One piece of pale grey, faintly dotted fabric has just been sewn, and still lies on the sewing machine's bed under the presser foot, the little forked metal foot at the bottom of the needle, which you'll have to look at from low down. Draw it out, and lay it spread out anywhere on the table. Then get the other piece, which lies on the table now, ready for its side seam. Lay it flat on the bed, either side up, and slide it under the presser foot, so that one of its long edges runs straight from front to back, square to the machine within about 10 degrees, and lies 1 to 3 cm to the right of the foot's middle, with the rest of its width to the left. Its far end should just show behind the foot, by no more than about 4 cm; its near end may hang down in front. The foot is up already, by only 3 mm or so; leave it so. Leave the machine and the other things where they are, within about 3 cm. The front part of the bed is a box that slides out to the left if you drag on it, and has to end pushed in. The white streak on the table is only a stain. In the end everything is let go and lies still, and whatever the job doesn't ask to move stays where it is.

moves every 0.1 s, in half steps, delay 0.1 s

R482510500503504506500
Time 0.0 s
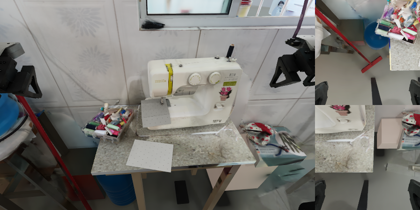C538 R588552336495589545600502508090 L418552325496590544600502507090

R464522502507510513500
R441534502510516521495
R429532505515522528495
R443518510518522526500
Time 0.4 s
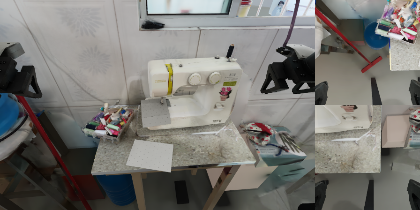C538 R582558336491589545600507506087 L418552325496590544600502507090

R442518514521526528500
R438520520521530530500
R438522516519526528500
R438518520521528530493
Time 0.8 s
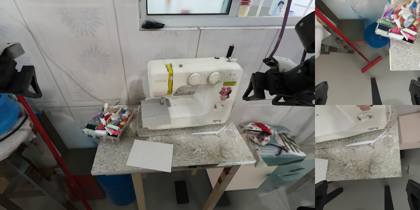C538 R571565335484585551598520498085 L418552325496590544600502507090

R439518524523532532493
R442516522521530530500
R441514524523532532500
R439512528525534535500
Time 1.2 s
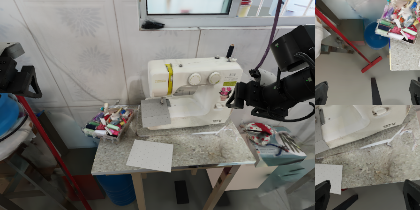C538 R560572335479580557594532490079 L418552325496590544600502507090

R443512525523530532500
R441510526525532533493
R439508530527534535493
R443506527525532533500
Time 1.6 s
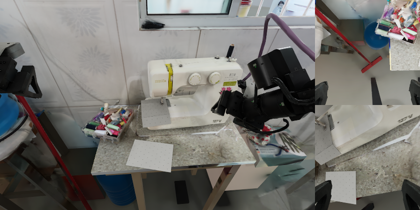C538 R549579336475573564588544483074 L418552325496590544600502507090

R443508529525534535500
R441510530525536537500
R443512527523532534500
R443512529523534536493
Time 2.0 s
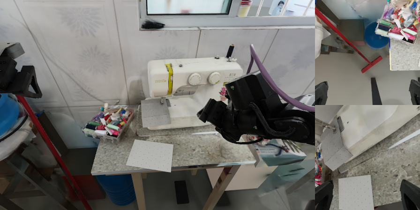C538 R539585336474565571580556478073 L418552325496590544600502507090

R439508530526534539493
R443506527525532537500
R441508526524532539500
R439504530526536541500
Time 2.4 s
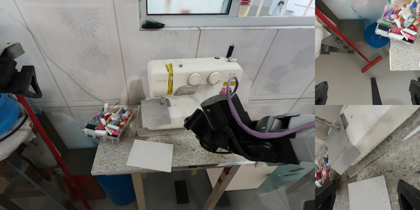C538 R528593338474558577569567473066 L418552325496590544600502507090

R447502527524532539500
R449506529524532541494
R449506533528536547494
R461500528522528538500
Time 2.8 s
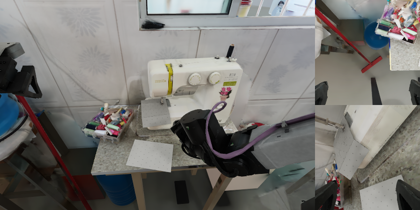C538 R519599340476548584556578471062 L418552325496590544600502507090

R457500530524530541500
R454486538528530545500
R457488532524526539500
R461492526521524536494
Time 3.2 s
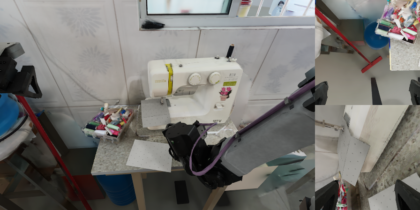C538 R512605343480539590541587472061 L418552325496590544600502507090

R467482525521524536494
R467488525519522532500
R474494520516518526500
R484494515512516519500
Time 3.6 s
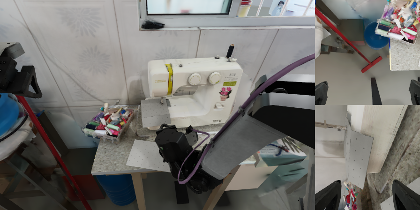C538 R507607346483530594527593475055 L418552325496590544600502507090

R487492513510514517500
R485494511509512515500
R485498509507510513500
R485502509507510513500
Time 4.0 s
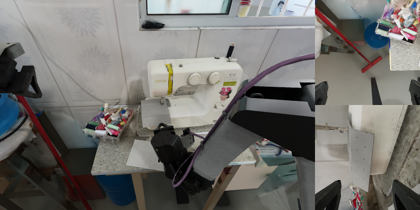C538 R504608348486525596519596478055 L418552325496590544600502507090

R487504507507510511500
R489502505507510509500
R494498503505508507500
R498494504504506504500
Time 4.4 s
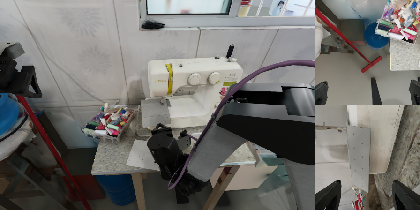C538 R503609348487523596514597479055 L418552325496590544600502507090

R500494504504504502500
R500496502
R500498502
hold
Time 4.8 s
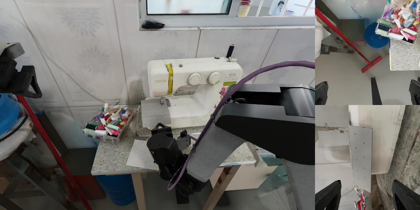C538 R503608349488522597512597480055 L418552325496590544600502507090

hold
hold
hold
hold
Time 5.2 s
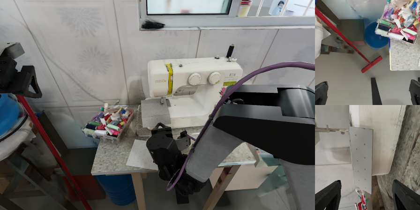C538 R503608349489521597512597480055 L418552325496590544600502507090

R495502510
R492504519
R489508535
R488510543
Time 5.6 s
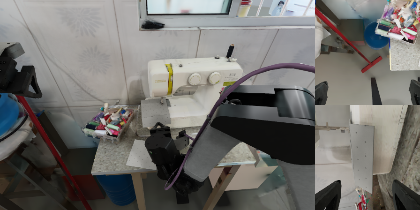C538 R501608350489520597512597481055 L418552325496590544600502507090

R494510540
R494510536498498500495
R493510529496496500495
R489510529
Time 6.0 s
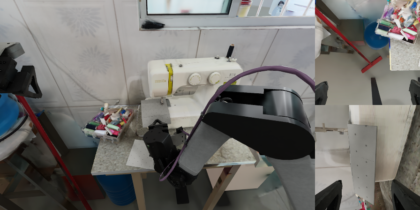C538 R500609355491520598511598481052 L418552325496590544600502507090

R493510527496496498500
R496514520496496496500
R498516518494494495500
R498516520494494495500
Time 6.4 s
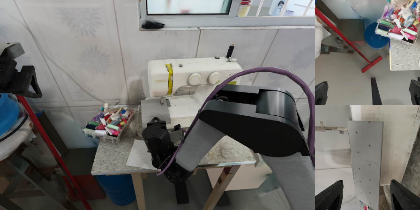C538 R498609358490519598510598482051 L418552325496590544600502507090

R496514524496496496500
R496514522496496496500
R499514514494496495460
R501512508494496495460
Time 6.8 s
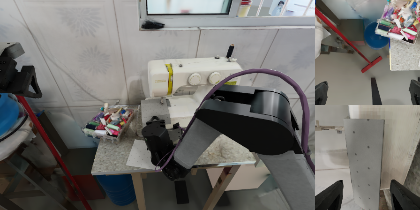C538 R498610361490519598510598482041 L418552325496590544600502507090

R501510506496496496468
R501508506496496498488
R501508506496496498490
R501508506496496498490
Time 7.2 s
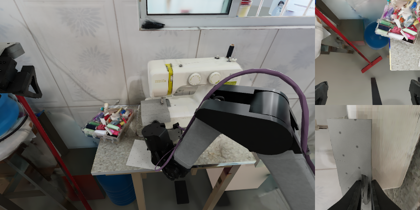C538 R498610361490520597511598481010 L418552325496590544600502507090

R502506504498498498490
hold
hold
hold
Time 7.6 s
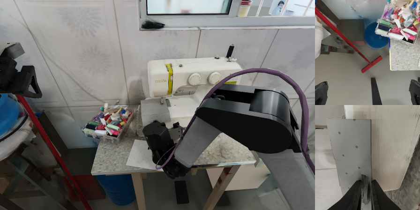C538 R498611362489521597512597480010 L418552325496590544600502507090

hold
R502496484492498499490
R503492468486496499490
R508484442474494495490
R510474423466492497490
R505460412460490498490
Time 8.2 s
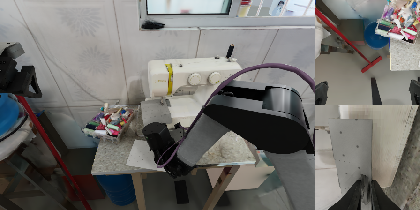C538 R499611358488529595516595473010 L418552325496590544600502507090

R507462412458488498490
R517472425453486491490
R524480436449484487490
R525474450445480485490
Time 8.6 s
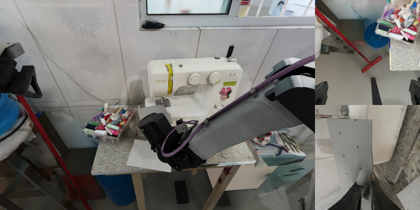C538 R499603348482546587519589458010 L418552325496590544600502507090

R520458460447478487490
R523446470447476487490
R525446468447474485490
R526454462447470483490
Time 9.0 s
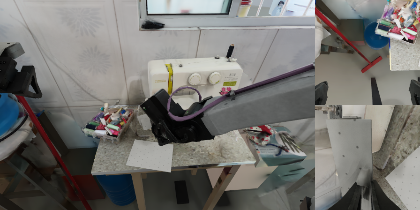C538 R500596345477566571529575440010 L418552325496590544600502507090

R528458459450468481490
R534468457458462480490
R536472459464458478491
R540482462474452479491
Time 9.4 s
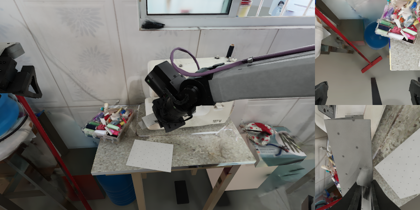C538 R503590344474582551543557430010 L418552325496590544600502507090

R537482468482446480491
R537482473486444483491
R534476479489442485491
R530472483491442487491
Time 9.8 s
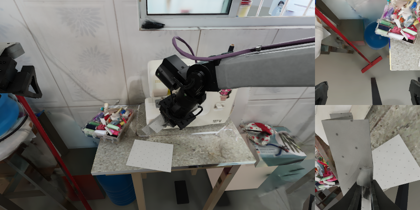C538 R509591341474590534564543436010 L418552325496590544600502507090

R530476483493440487491
R532480481491440485491
R532486481489440485491
R532492481490440483491
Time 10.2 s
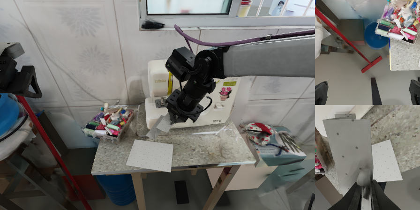C538 R514588341472593523582536455010 L418552325496590544600502507090

R534498479488440483491
R536498477488440483491
R536496477488442483491
R538496480488444483491
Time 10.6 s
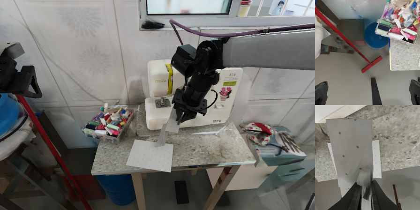C538 R519588341475596511594527477010 L418552325496590544600502507090

R540498480488446483491
R552512481490456483491
R562524482489466485491
R570538483493478487491
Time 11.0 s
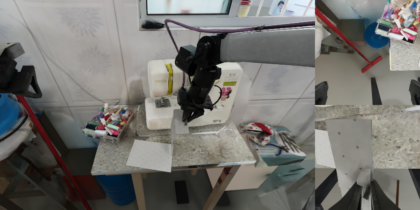C538 R525589341481598502598519499010 L418552325496590544600502507090

R578552484493486485491
R560538486497492490491
R555528497505494492491
R556528505509496493491
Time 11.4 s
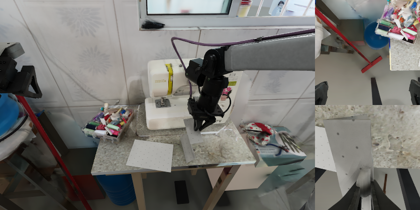C538 R535599339487599494599513504010 L418552325496590544600502507090

R550520503509498495491
R556522505509498493491
R558524508511496493491
R550518505511498495491
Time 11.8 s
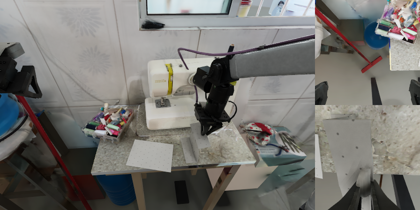C538 R543605339490599494599510505010 L418552325496590544600502507090

R556524505509498493491
R556526507511498493491
R550520505509498493491
R548518505509498493491
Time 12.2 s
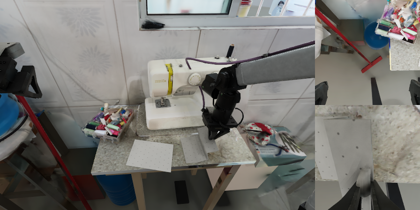C538 R552612339493600494600507505010 L418552325496590544600502507090

R542514506509498493491
R540516502507498493491
R538514500507498493491
R528514499505498492491
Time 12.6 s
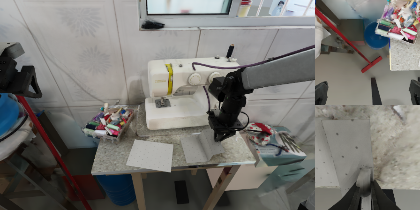C538 R558615340496600496600504506010 L418552325496590544600502507090

R519512496505498494491
R516508498
R521510494
R523510494
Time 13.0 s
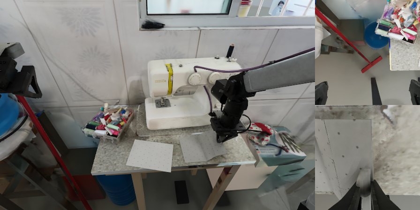C538 R561617341497600498600503507009 L418552325496590544600502507090

R523512494
R521510494501500494491
R517508492499500494491
R511506491499500494491
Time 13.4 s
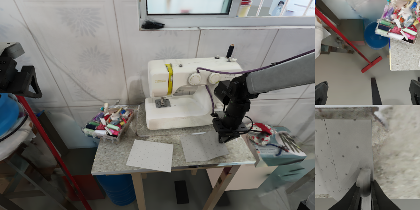C538 R563619342497600499600503507009 L418552325496590544600502507090

R509506489
R509506489
R509506487
R507504489
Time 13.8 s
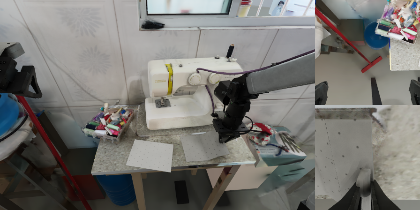C538 R563619342498600499600502508009 L418552325496590544600502507090

R505500492
R502498496
R500498496
R500498496
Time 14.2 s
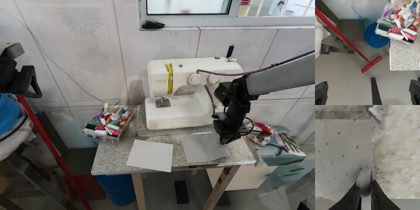C538 R564620341500600499600500507009 L418552325496590544600502507090

hold
hold
R498496498
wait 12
R500500502500500500523 L516518500504502500500
R500500502500500500523 L534536501508504499500
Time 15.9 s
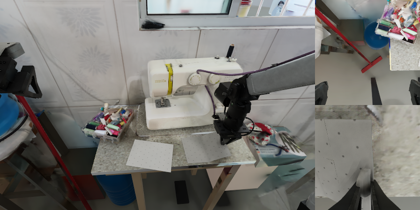C538 R564619340500600498600500507011 L418553325496589544600502507090

R500500502500500500518 L552556499512506499487
L556554503518506500487
L553548511522504500493
R504494500502500500500 L549546517526502501491
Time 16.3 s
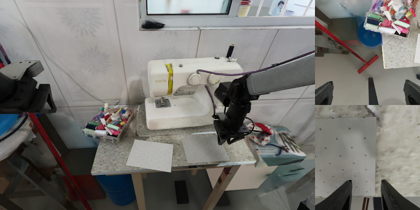C538 R564619340500600498600500507031 L427563322500589546600500500078

R506488499504500500500 L550548521526500501491
R508482497506500501500 L550548521526500501494
R508486497 L532526523522498500500
R515482493506500501500 L532526523524496498491
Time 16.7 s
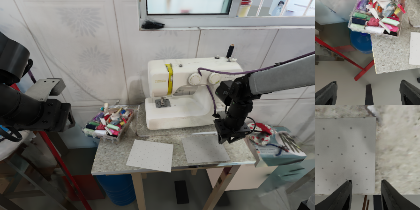C538 R564617340499600501600501507031 L437574322503586551600500494069

R521476492508500501500 L538530522524498498491
R525466490510500501500 L551548515524500498495
R519472496510498499500 L537530516520498498500
R517466492510498499508 L532528521522496498490
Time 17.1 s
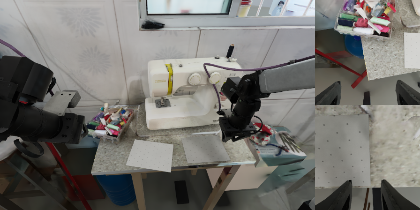C538 R567613339498600506600501506031 L445582322506582556599500490060

R521464486510498499508 L538528524526496499490
R528452483512498499500 L550544519526500499495
R523462490510498499500 L537528516522498496500
R521460488508496497506 L534524521525496494491
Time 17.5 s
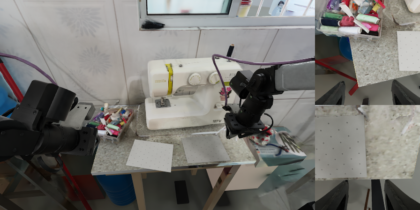C538 R569605338497599513600502505038 L452591322508579561599501486051

R524460484508496497506 L540526526527496495491
R528448481510498497500 L552544519526498497495
R523458488510498497500 L538530518520498496500
R523460486510498497507 L536526522523494494490
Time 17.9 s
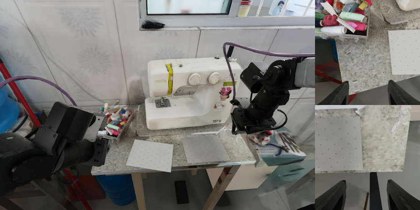C538 R572598335497598519600502506044 L460600322511575565598502482043

R523458488508496497507 L542524526527494493490
R527448489512498497500 L550540521527498495495
R519460494510498499500 L534526517521496494500
R514462501510496499500 L528512525523492490500
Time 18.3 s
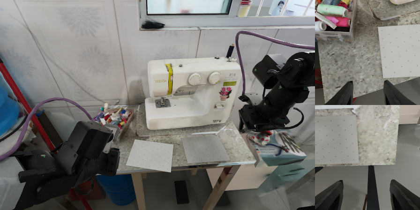C538 R575591332497597523600502505050 L466609322512572568598503479033

R511468507508496499500 L528502527525492488500
R511466509510496499500 L528516519523494492500
R509466509510498499500 L523518512519494494500
R507470509510498501500 L519506516519494492500
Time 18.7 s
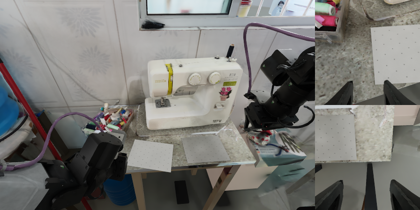C538 R577588330498597525600501506050 L471614323513568573598503479033

R505478513508498501500 L514498517519494492500
R505484515508498501500 L511498515515494493500
R502486516506498501500 L509502511513494495500
R500486516508498501500 L507504509511494495500
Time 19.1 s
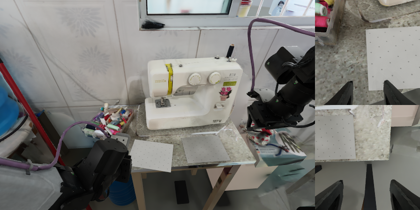C538 R577586329498597526600501506050 L474616324514564576598502480033

R500486516508498501500 L505506507511494495500
R500486518508498501500 L504506504510494497500
R500488516506498501500 L502502504508494497500
R501490514 L498498504508494497500
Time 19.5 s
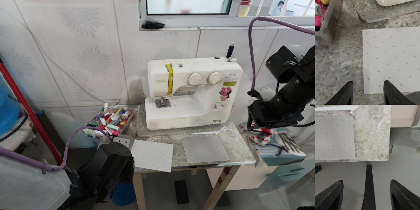C538 R578585330498596527600501506050 L475618325514562577598502480033

R499496510 L496494504506494497500
R497502506 L494496501506496499500
R498504504 L492500501
R498504504 L492500501
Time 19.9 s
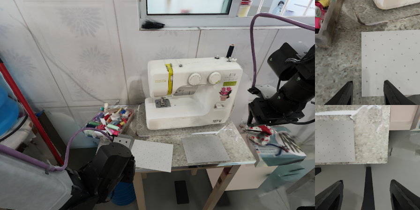C538 R578584331498596529600500507050 L476617325515560579598501481033

R498504502 L494502499
R498504500
hold
hold
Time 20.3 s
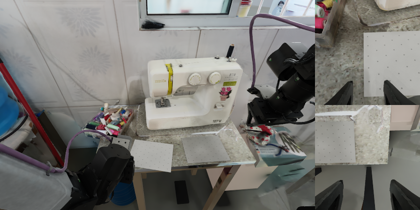C538 R578584331497596529600501507050 L475617325514559580598501482033

hold
hold
L500508504
L499516508
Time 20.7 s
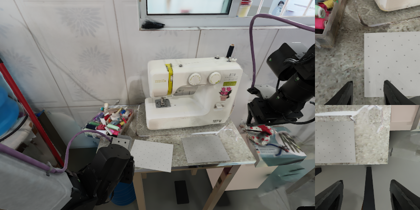C538 R578584331497596529600501507050 L475617325513558580598501482033

L501526514
L502526518
L504514519
L508508517503502494500
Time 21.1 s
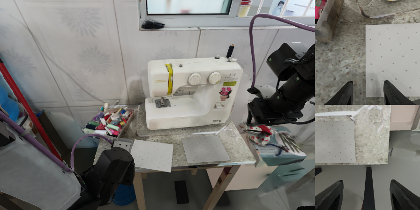C538 R578584331497596529600501507050 L474623326511561579599503483033

L513506515503504494500
L511510515502504496500
L509510513
L511508513502504496500
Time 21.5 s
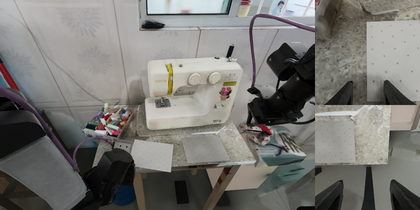C538 R578584331497596529600501507050 L474625327511560579599503484033

L509510509
L507514507
L504516502
L502516500496504502500
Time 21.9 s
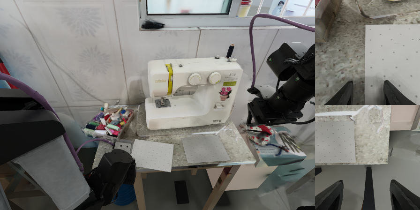C538 R578584331497596529600501507050 L475625329513557581599500484033

L500516498494504503500
L500516498494504503500
L498516498493504505500
L498516496493504505467
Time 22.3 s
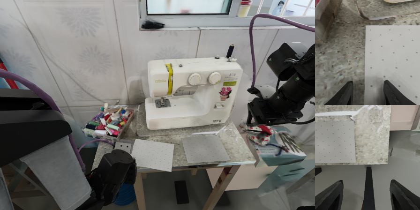C538 R578584331497596529600501507050 L476625329513556582599500484033

L498516496491504505467
L494516495491504505487
L497516494491504505492
L497514494493502505492
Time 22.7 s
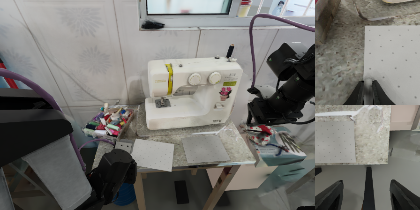C538 R578584331497596529600501507050 L476626329514556581599499483009

L497514494493502505492
L497514494493500505492
L495514493494500503492
L495512491494500503492
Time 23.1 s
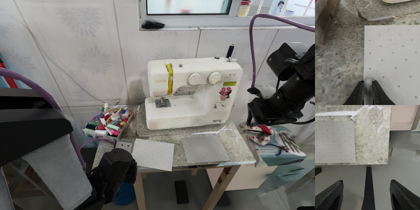C538 R578584331497596529600501507050 L476626330514557581598500483009

L495512491494500503492
L495512491496500504492
L495512491
L495512491
L495512491494500503492
L495512491494500503492
L495512491496500504492
L495510493
L495510493
L495512491
L493494493496504504492
L490476497496506502492
L486448501496510502492
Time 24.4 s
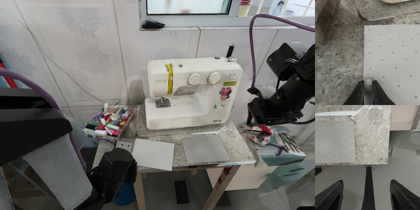C538 R578584331497596529600501507050 L476625330514558580598500482009

L484424502498512502492
L491406513506518501492
L502398522510524499492
L515412534514536501492
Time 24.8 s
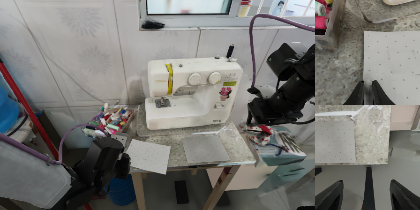C538 R578584331497596529600501507050 L471618328516563576597502477009

L526416543516544502492
L535416552522554502492
L543410556526560501492
L548402561532562499492
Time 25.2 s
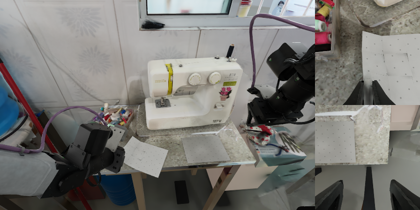C538 R578584331497596529600501507050 L470614331525568569592506460009

L552398563534564499492
L552402559536566500492
L551410557536566500492
L553420551536566498492
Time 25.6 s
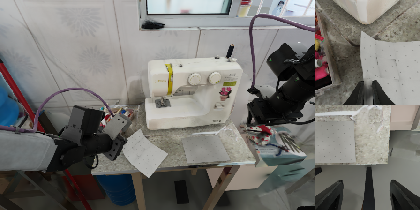C538 R578584331497596529600501507050 L473608337542567561577509437009

L558426548538566498492
L560428546541564496492
L560430544543564494492
L558430544545562492492
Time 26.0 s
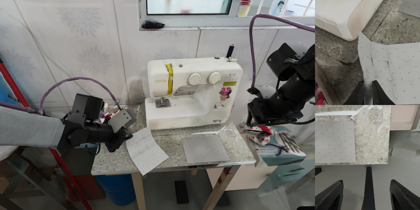C538 R578584331497596529600501507050 L478606340557566549556512418009

L558432546545562492492
L556432546545562492492
L554432547545562492492
L545434557541554492492
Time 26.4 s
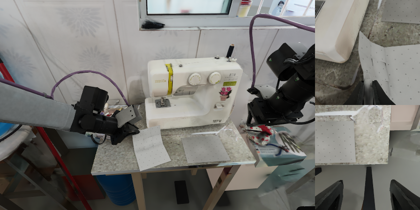C538 R578584331497596529600501507050 L484604344570562536531518407009

L538438564539546492492
L526444581533532491492
L517450592527522491492
L513460596519514490492
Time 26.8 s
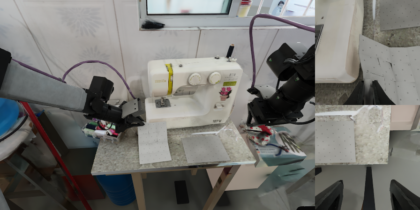C538 R578584331497596529600501507050 L488602353576560525513524404009

L511468590513510489492
L511470569511508491492
L512472557509506491492
L511472551509504491492
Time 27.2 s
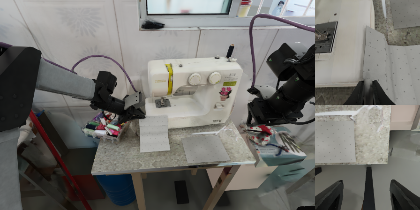C538 R578584331497596529600501507050 L488604363577560521510520403009

L513472552509504489492
L511476553511502491492
L509476553517500494492
L509480555519500496492
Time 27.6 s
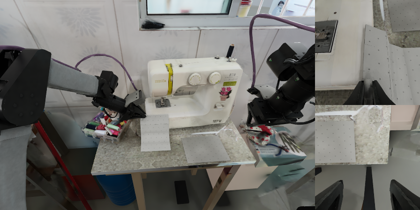C538 R578584331497596529600501507050 L489604365580558514509510401009

L507486555518498498492
L507488553514498497492
L505486547512498497492
L504486543514498497492
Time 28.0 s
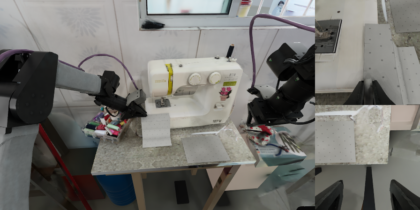C538 R578584331497596529600501507050 L490606368581558512509508401009

L502486538514498499492
L501486534516498500492
L501486534518498500492
L501486534518498500492
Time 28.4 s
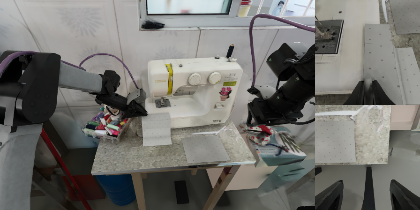C538 R578584331497596529600501507050 L490606368581558511509506401009

L501486534518498500492
L501486534518498500492
L501488530518498500492
L500488524514498499492
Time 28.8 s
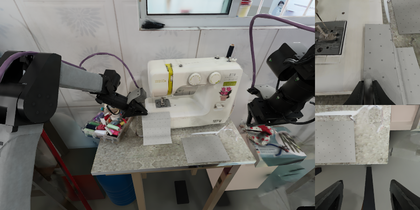C538 R578584331497596529600501507050 L490605370581557512509509401009

L500490516510498499492
L501490510506498499492
L501492506
L500494502
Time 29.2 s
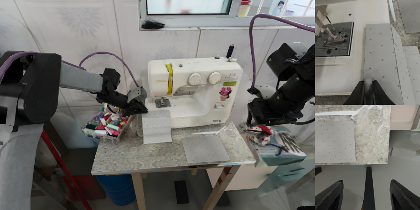C538 R578584331497596529600501507050 L490605373581557516510514401009

L500494498
L500496496
L501496494
L501496494
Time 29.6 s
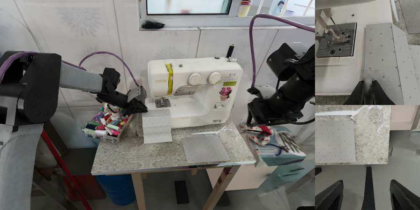C538 R578584331497596529600501507050 L490605373581557517510515402009

L501496494
L501498494
L501498494
L501498494
L500496496
L502496496
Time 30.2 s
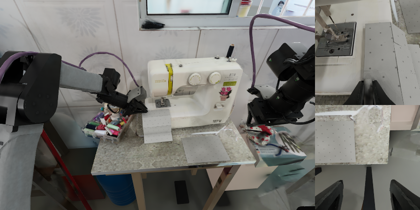C538 R578584331497596529600501507050 L490605373581557517510514402009

L500496496
L500496502
L497498506
L494500516500498502492
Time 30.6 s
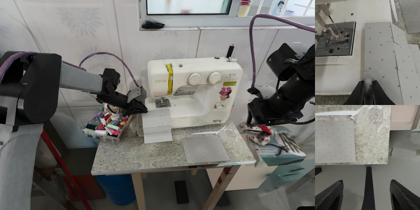C538 R578584331497596529600501507050 L490605373581557517510514402009

L492500523
L491502529500496502492
L491508533500494504492
L493520531
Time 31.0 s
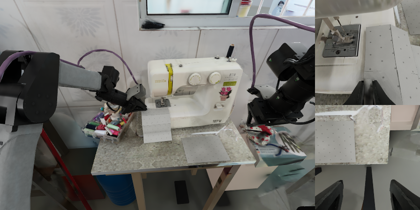C538 R578584331497596529600501507050 L489602375581556518511515402009

L493526527496496504492
L495526526
L496522524
L496520524
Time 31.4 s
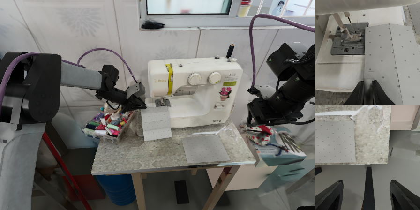C538 R578584331497596529600501507050 L488603378580556519513515402009

L498520524
L498520522
L498522518
L499522514
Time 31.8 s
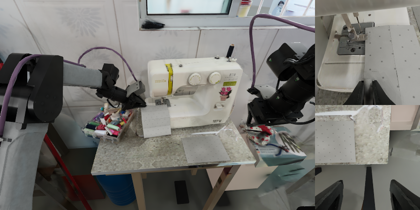C538 R578584331497596529600501507050 L488603381580556520513515402009

L497522512
L497522512
L497520512
L499520512
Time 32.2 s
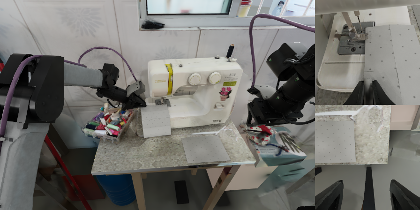C538 R578584331497596529600501507050 L488603381580557519513514402009

L497518508
L497512506
L498506504
L498506504
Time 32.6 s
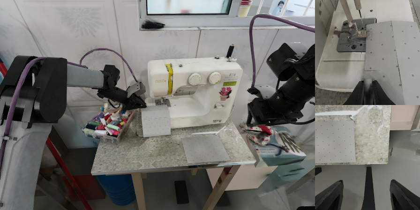C538 R578584331497596528600501507050 L488605382580557518513513402009

L498504504
L498504504
L498504504
L498504502
L498504502
L498504502
L498504502
L498504502
L498504502
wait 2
L499502508506500501492
L499500514510500501492
L498498524516500502492
L495498534522500502492
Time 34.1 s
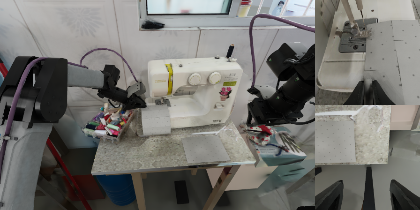C538 R578584331497596528600501507050 L488605383580557520513516402009

L494496538526500503492
L496496538526502503492
L497496530520502502492
L497496526518502502492
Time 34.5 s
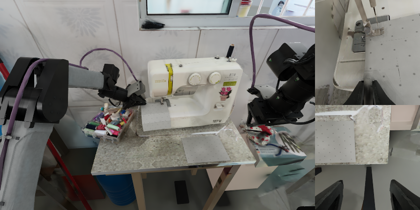C538 R578584331497596528600501507050 L487605388579555526513527404009

L498494522516500502492
L500496518514502501492
L500496516512502501492
L500494516512502499492
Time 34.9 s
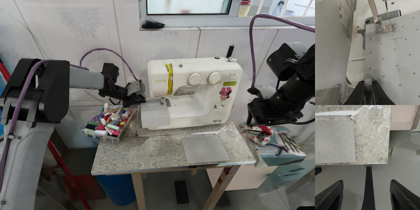C538 R578584331497596528600501507050 L487605391578554530512534407009

L500494520514502499492
L500494520514502499492
L500494518512500501492
L498494518512498501492
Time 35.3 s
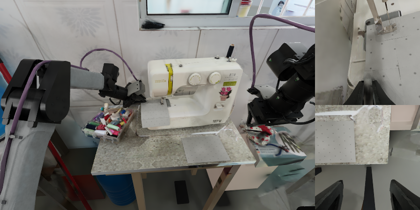C538 R578584331497596528600501507050 L487605392579553530511536407009

L498494518510498501492
L498494518510498501492
L498494516510498501492
L498494516510498501492
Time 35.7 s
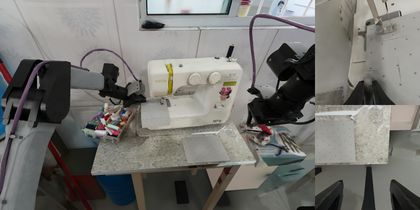C538 R578584331497596528600501507050 L487605392580552530511536408009

L498494516508498503492
L496494516508498503492
L497494514508498503492
L497494514508496503492
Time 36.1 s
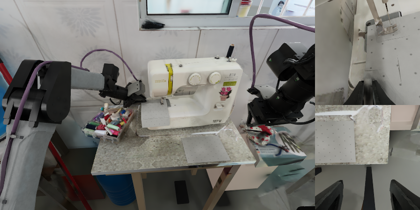C538 R578584331497596528600501507050 L488605392580552530511537408009

L497494514508496503492
L497494514508496503492
L495494514508496503492
L495496514506496503492
L495494514506496503492
L495494512506496503492
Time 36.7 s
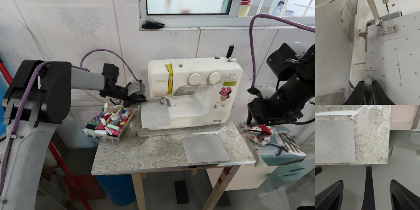C538 R578584331497596528600501507050 L488604392580551530511538408009

L495494510506496503492
L503500488494502497492
L512500475488508495492
L519500470487510493492
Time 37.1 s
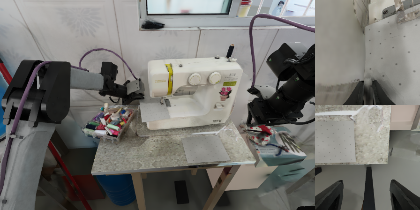C538 R578584331497596528600501507050 L484604398575553540514546412009

L519500470487510493492
L517500472489510493492
L512500477491508493492
L508500483492506495492
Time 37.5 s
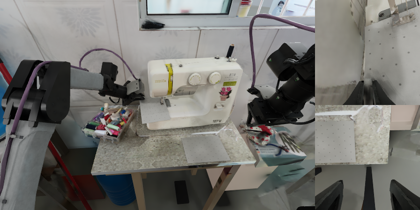C538 R578584331497596528600501507050 L485604396577552537513543411009

L505500488
L503498494
hold
hold
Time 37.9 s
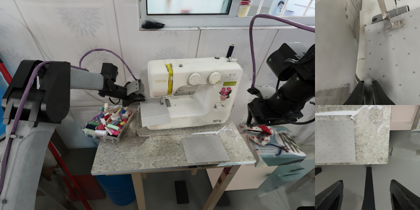C538 R578584331497596528600501507050 L486604394579552533512540409009

L500498504
L500498504
L500498504
L500496500
L500494498
L501492494
L501490492
L501490492502498502514
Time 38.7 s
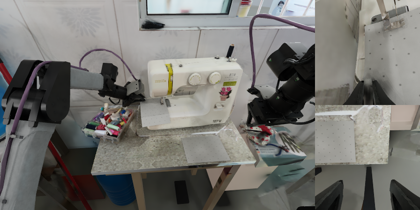C538 R578584331497596528600501507050 L486604394579552533512540409009

L501490492502498502509
L501490492502498502507
L500482496
L502480498
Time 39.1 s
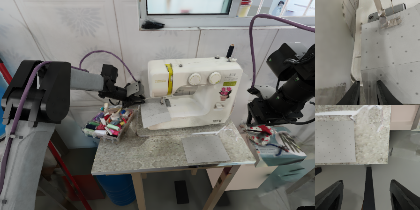C538 R578584331497596528600501507050 L486606393579552532512539408018

L502478500
L502476502506498501500
L502468504506500501500
L502468504
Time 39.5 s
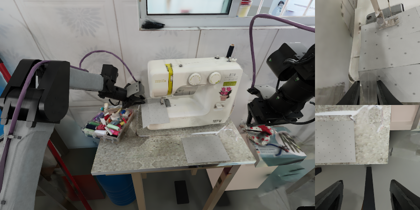C538 R578584331497596528600501507050 L486605392578553533512539409018

L500468502
L498464500
L496454496502498500505
L493446493504500498505
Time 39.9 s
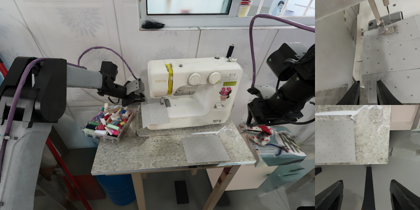C538 R578584331497596528600501507050 L486602392578553533512539409018

L480438480504500498512
L469442467500500498509
L455448449498500500514
L443448444496500500510
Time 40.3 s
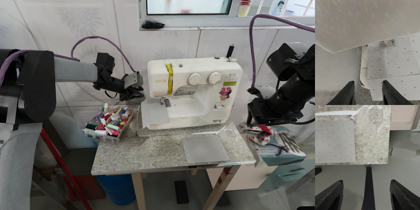C538 R578584331497596528600501507050 L485591388578552534512542410032

L443456448496502498510
L450462455498502498506
L473484467496504496500
L488502479494506495500
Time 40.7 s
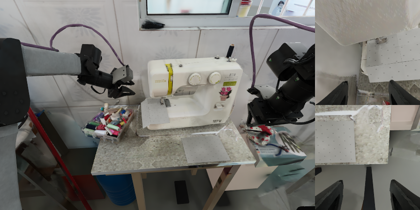C538 R578584331497596528600501507050 L476582381577553537513543411045

L497510490494506495500
L497512494496504496500
L496510496496504496500
L496510498
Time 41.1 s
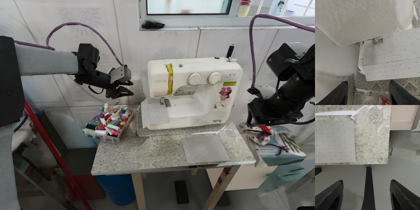C538 R578584331497596528600501507050 L476582380577553535512542410045

L496508498
L496510500
L498510502
L502510502
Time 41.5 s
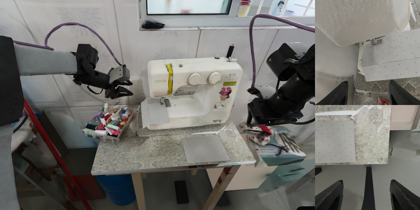C538 R578584331497596528600501507050 L475581379579552534512542410045

L502512502
L502510504
L500508504
L500504502
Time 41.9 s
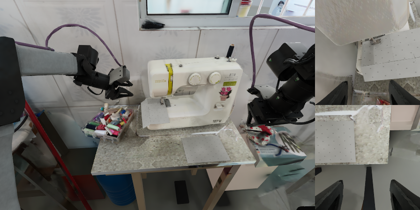C538 R578584331497596528600501507050 L476583379579552533512540409045

L500498502
L502494502
L500494502
L500494502
L500496502
L500494502
L500496502
L500496502
L500496502
L500496502
L513506487500500502492
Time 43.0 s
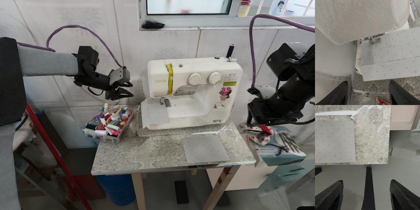C538 R578584331497596528600501507050 L476583379579552533512540409045

L527518471500500504492
L541530452497500506478
L552534437495498508482
L549514447501498508490
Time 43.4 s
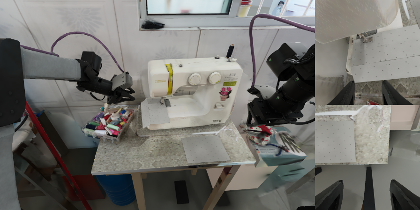C538 R578584331497596528600501507050 L479589374578554530510537408025

L547508452505496509486
L544512458505494507486
L538516462503492506495
L546526466503492506496
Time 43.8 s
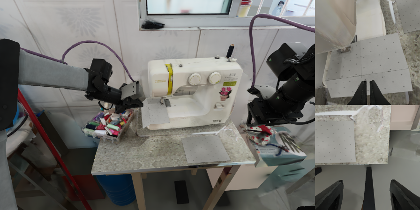C538 R578584331497596528600501507050 L488593365577557528507536407003

L549532473506492505500
L536520483506492503500
L535520491506492503500
L532520501508492501500
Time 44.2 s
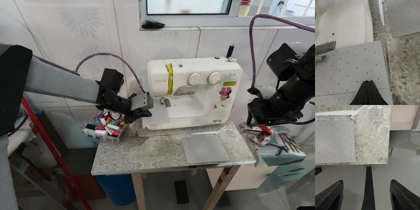C538 R578584331497596528600501507050 L496600359576559527506535406000

L528526501506492501500
L524538496502494502500
L520546496500494502500
L512546497498494502500
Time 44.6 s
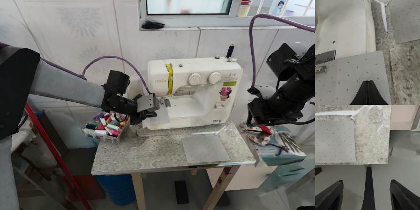C538 R578584331497596528600501507050 L501600360576557530507539408000

L505548494496494504500
L500542496498494504500
L498534496498494502500
L501536494498496502500
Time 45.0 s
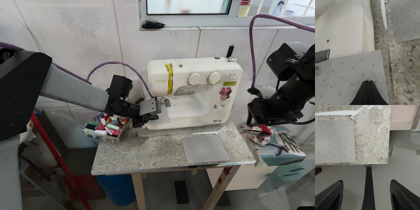C538 R578584331497596528600501507050 L502604360576557531508539408000

L501538494
L501538494496496504500
L499538492496496504500
L499538490496496504500
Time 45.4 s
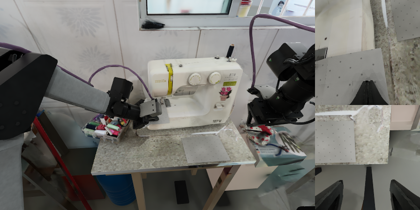C538 R578584331497596528600501507050 L502606361576557531508539408000

L499534490496496504500
L499532490496496504500
L499528490496496504500
L497526490496496504500
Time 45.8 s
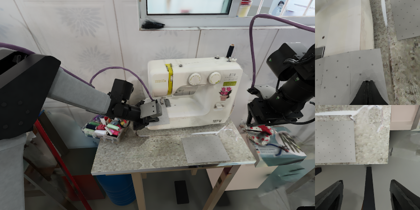C538 R578584331497596528600501507050 L502608361576557531508539408000

L497526490496496504500
L497528490496496504500
L499524492
L498514496
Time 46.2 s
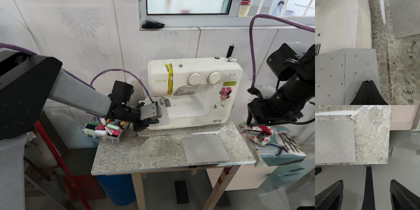C538 R578584331497596528600501507050 L502610360575558531509538408000

hold
hold
hold
hold
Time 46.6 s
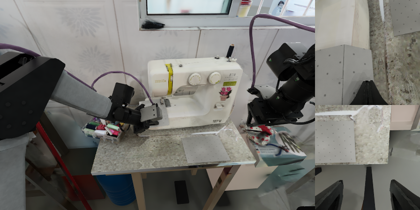C538 R578584331497596528600501507050 L502611359574559532509538408000

hold
hold
hold
hold
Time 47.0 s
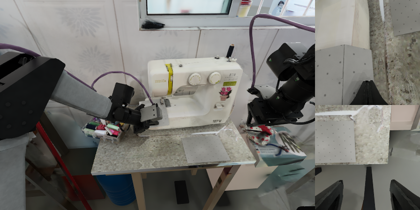C538 R578584331497596528600501507050 L502611359574559532509538408000

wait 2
L500494498
L500490496
L501482494
L501474492
L495458487500500500514
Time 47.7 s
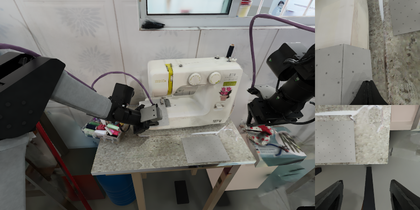C538 R578584331497596528600501507050 L502612359574559531509537408000

L490442483500500500507
L478420478502500498509
L469410473
L457410464502502500514
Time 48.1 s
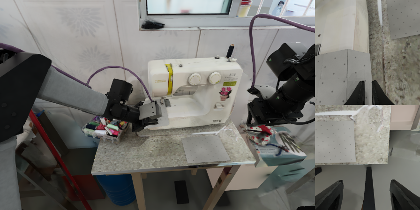C538 R578584331497596528600501507050 L501605357574559531509537408009

L444412460500502500510
L428414453498504500518
L417418446496506500514
L412420439496506500521
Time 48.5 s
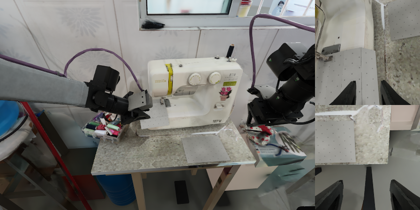C538 R578584331497596528600501507050 L492591353573558535511540409030

L412422435494508499514
L428432437494510497514
L441440442494510497507
L470452459496512496500
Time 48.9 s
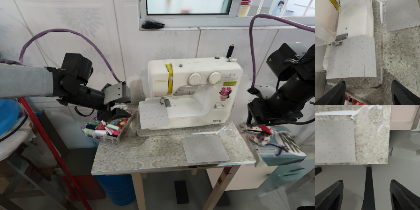C538 R578584331497596528600501507050 L477582347572560535512538408052

L491460473500510496500
L504468482502510496500
L505470486503508494500
L505468490505506494500
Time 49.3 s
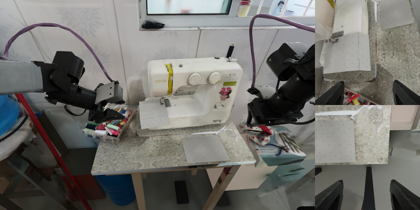C538 R578584331497596528600501507051 L474580344573561531510536407053

L505466494505506494500
L502468496506504497500
L502476498504502496500
L500490498
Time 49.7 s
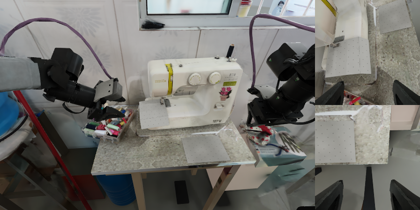C538 R578584331497596528600501507051 L474577343575559531509537408053

hold
L498504502
L498504502
L498504502
L500504502
L500504502
L500504502
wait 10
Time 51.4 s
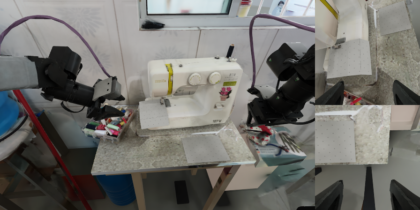C538 R578584331497596528600501507051 L474576343575558531509537408053

hold
hold
hold
hold
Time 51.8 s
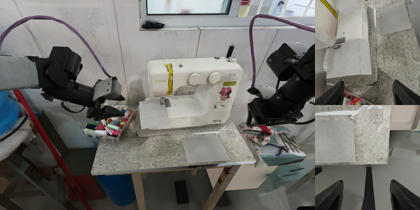C538 R578584331497596528600501507051 L474576343575558531509537408053

done
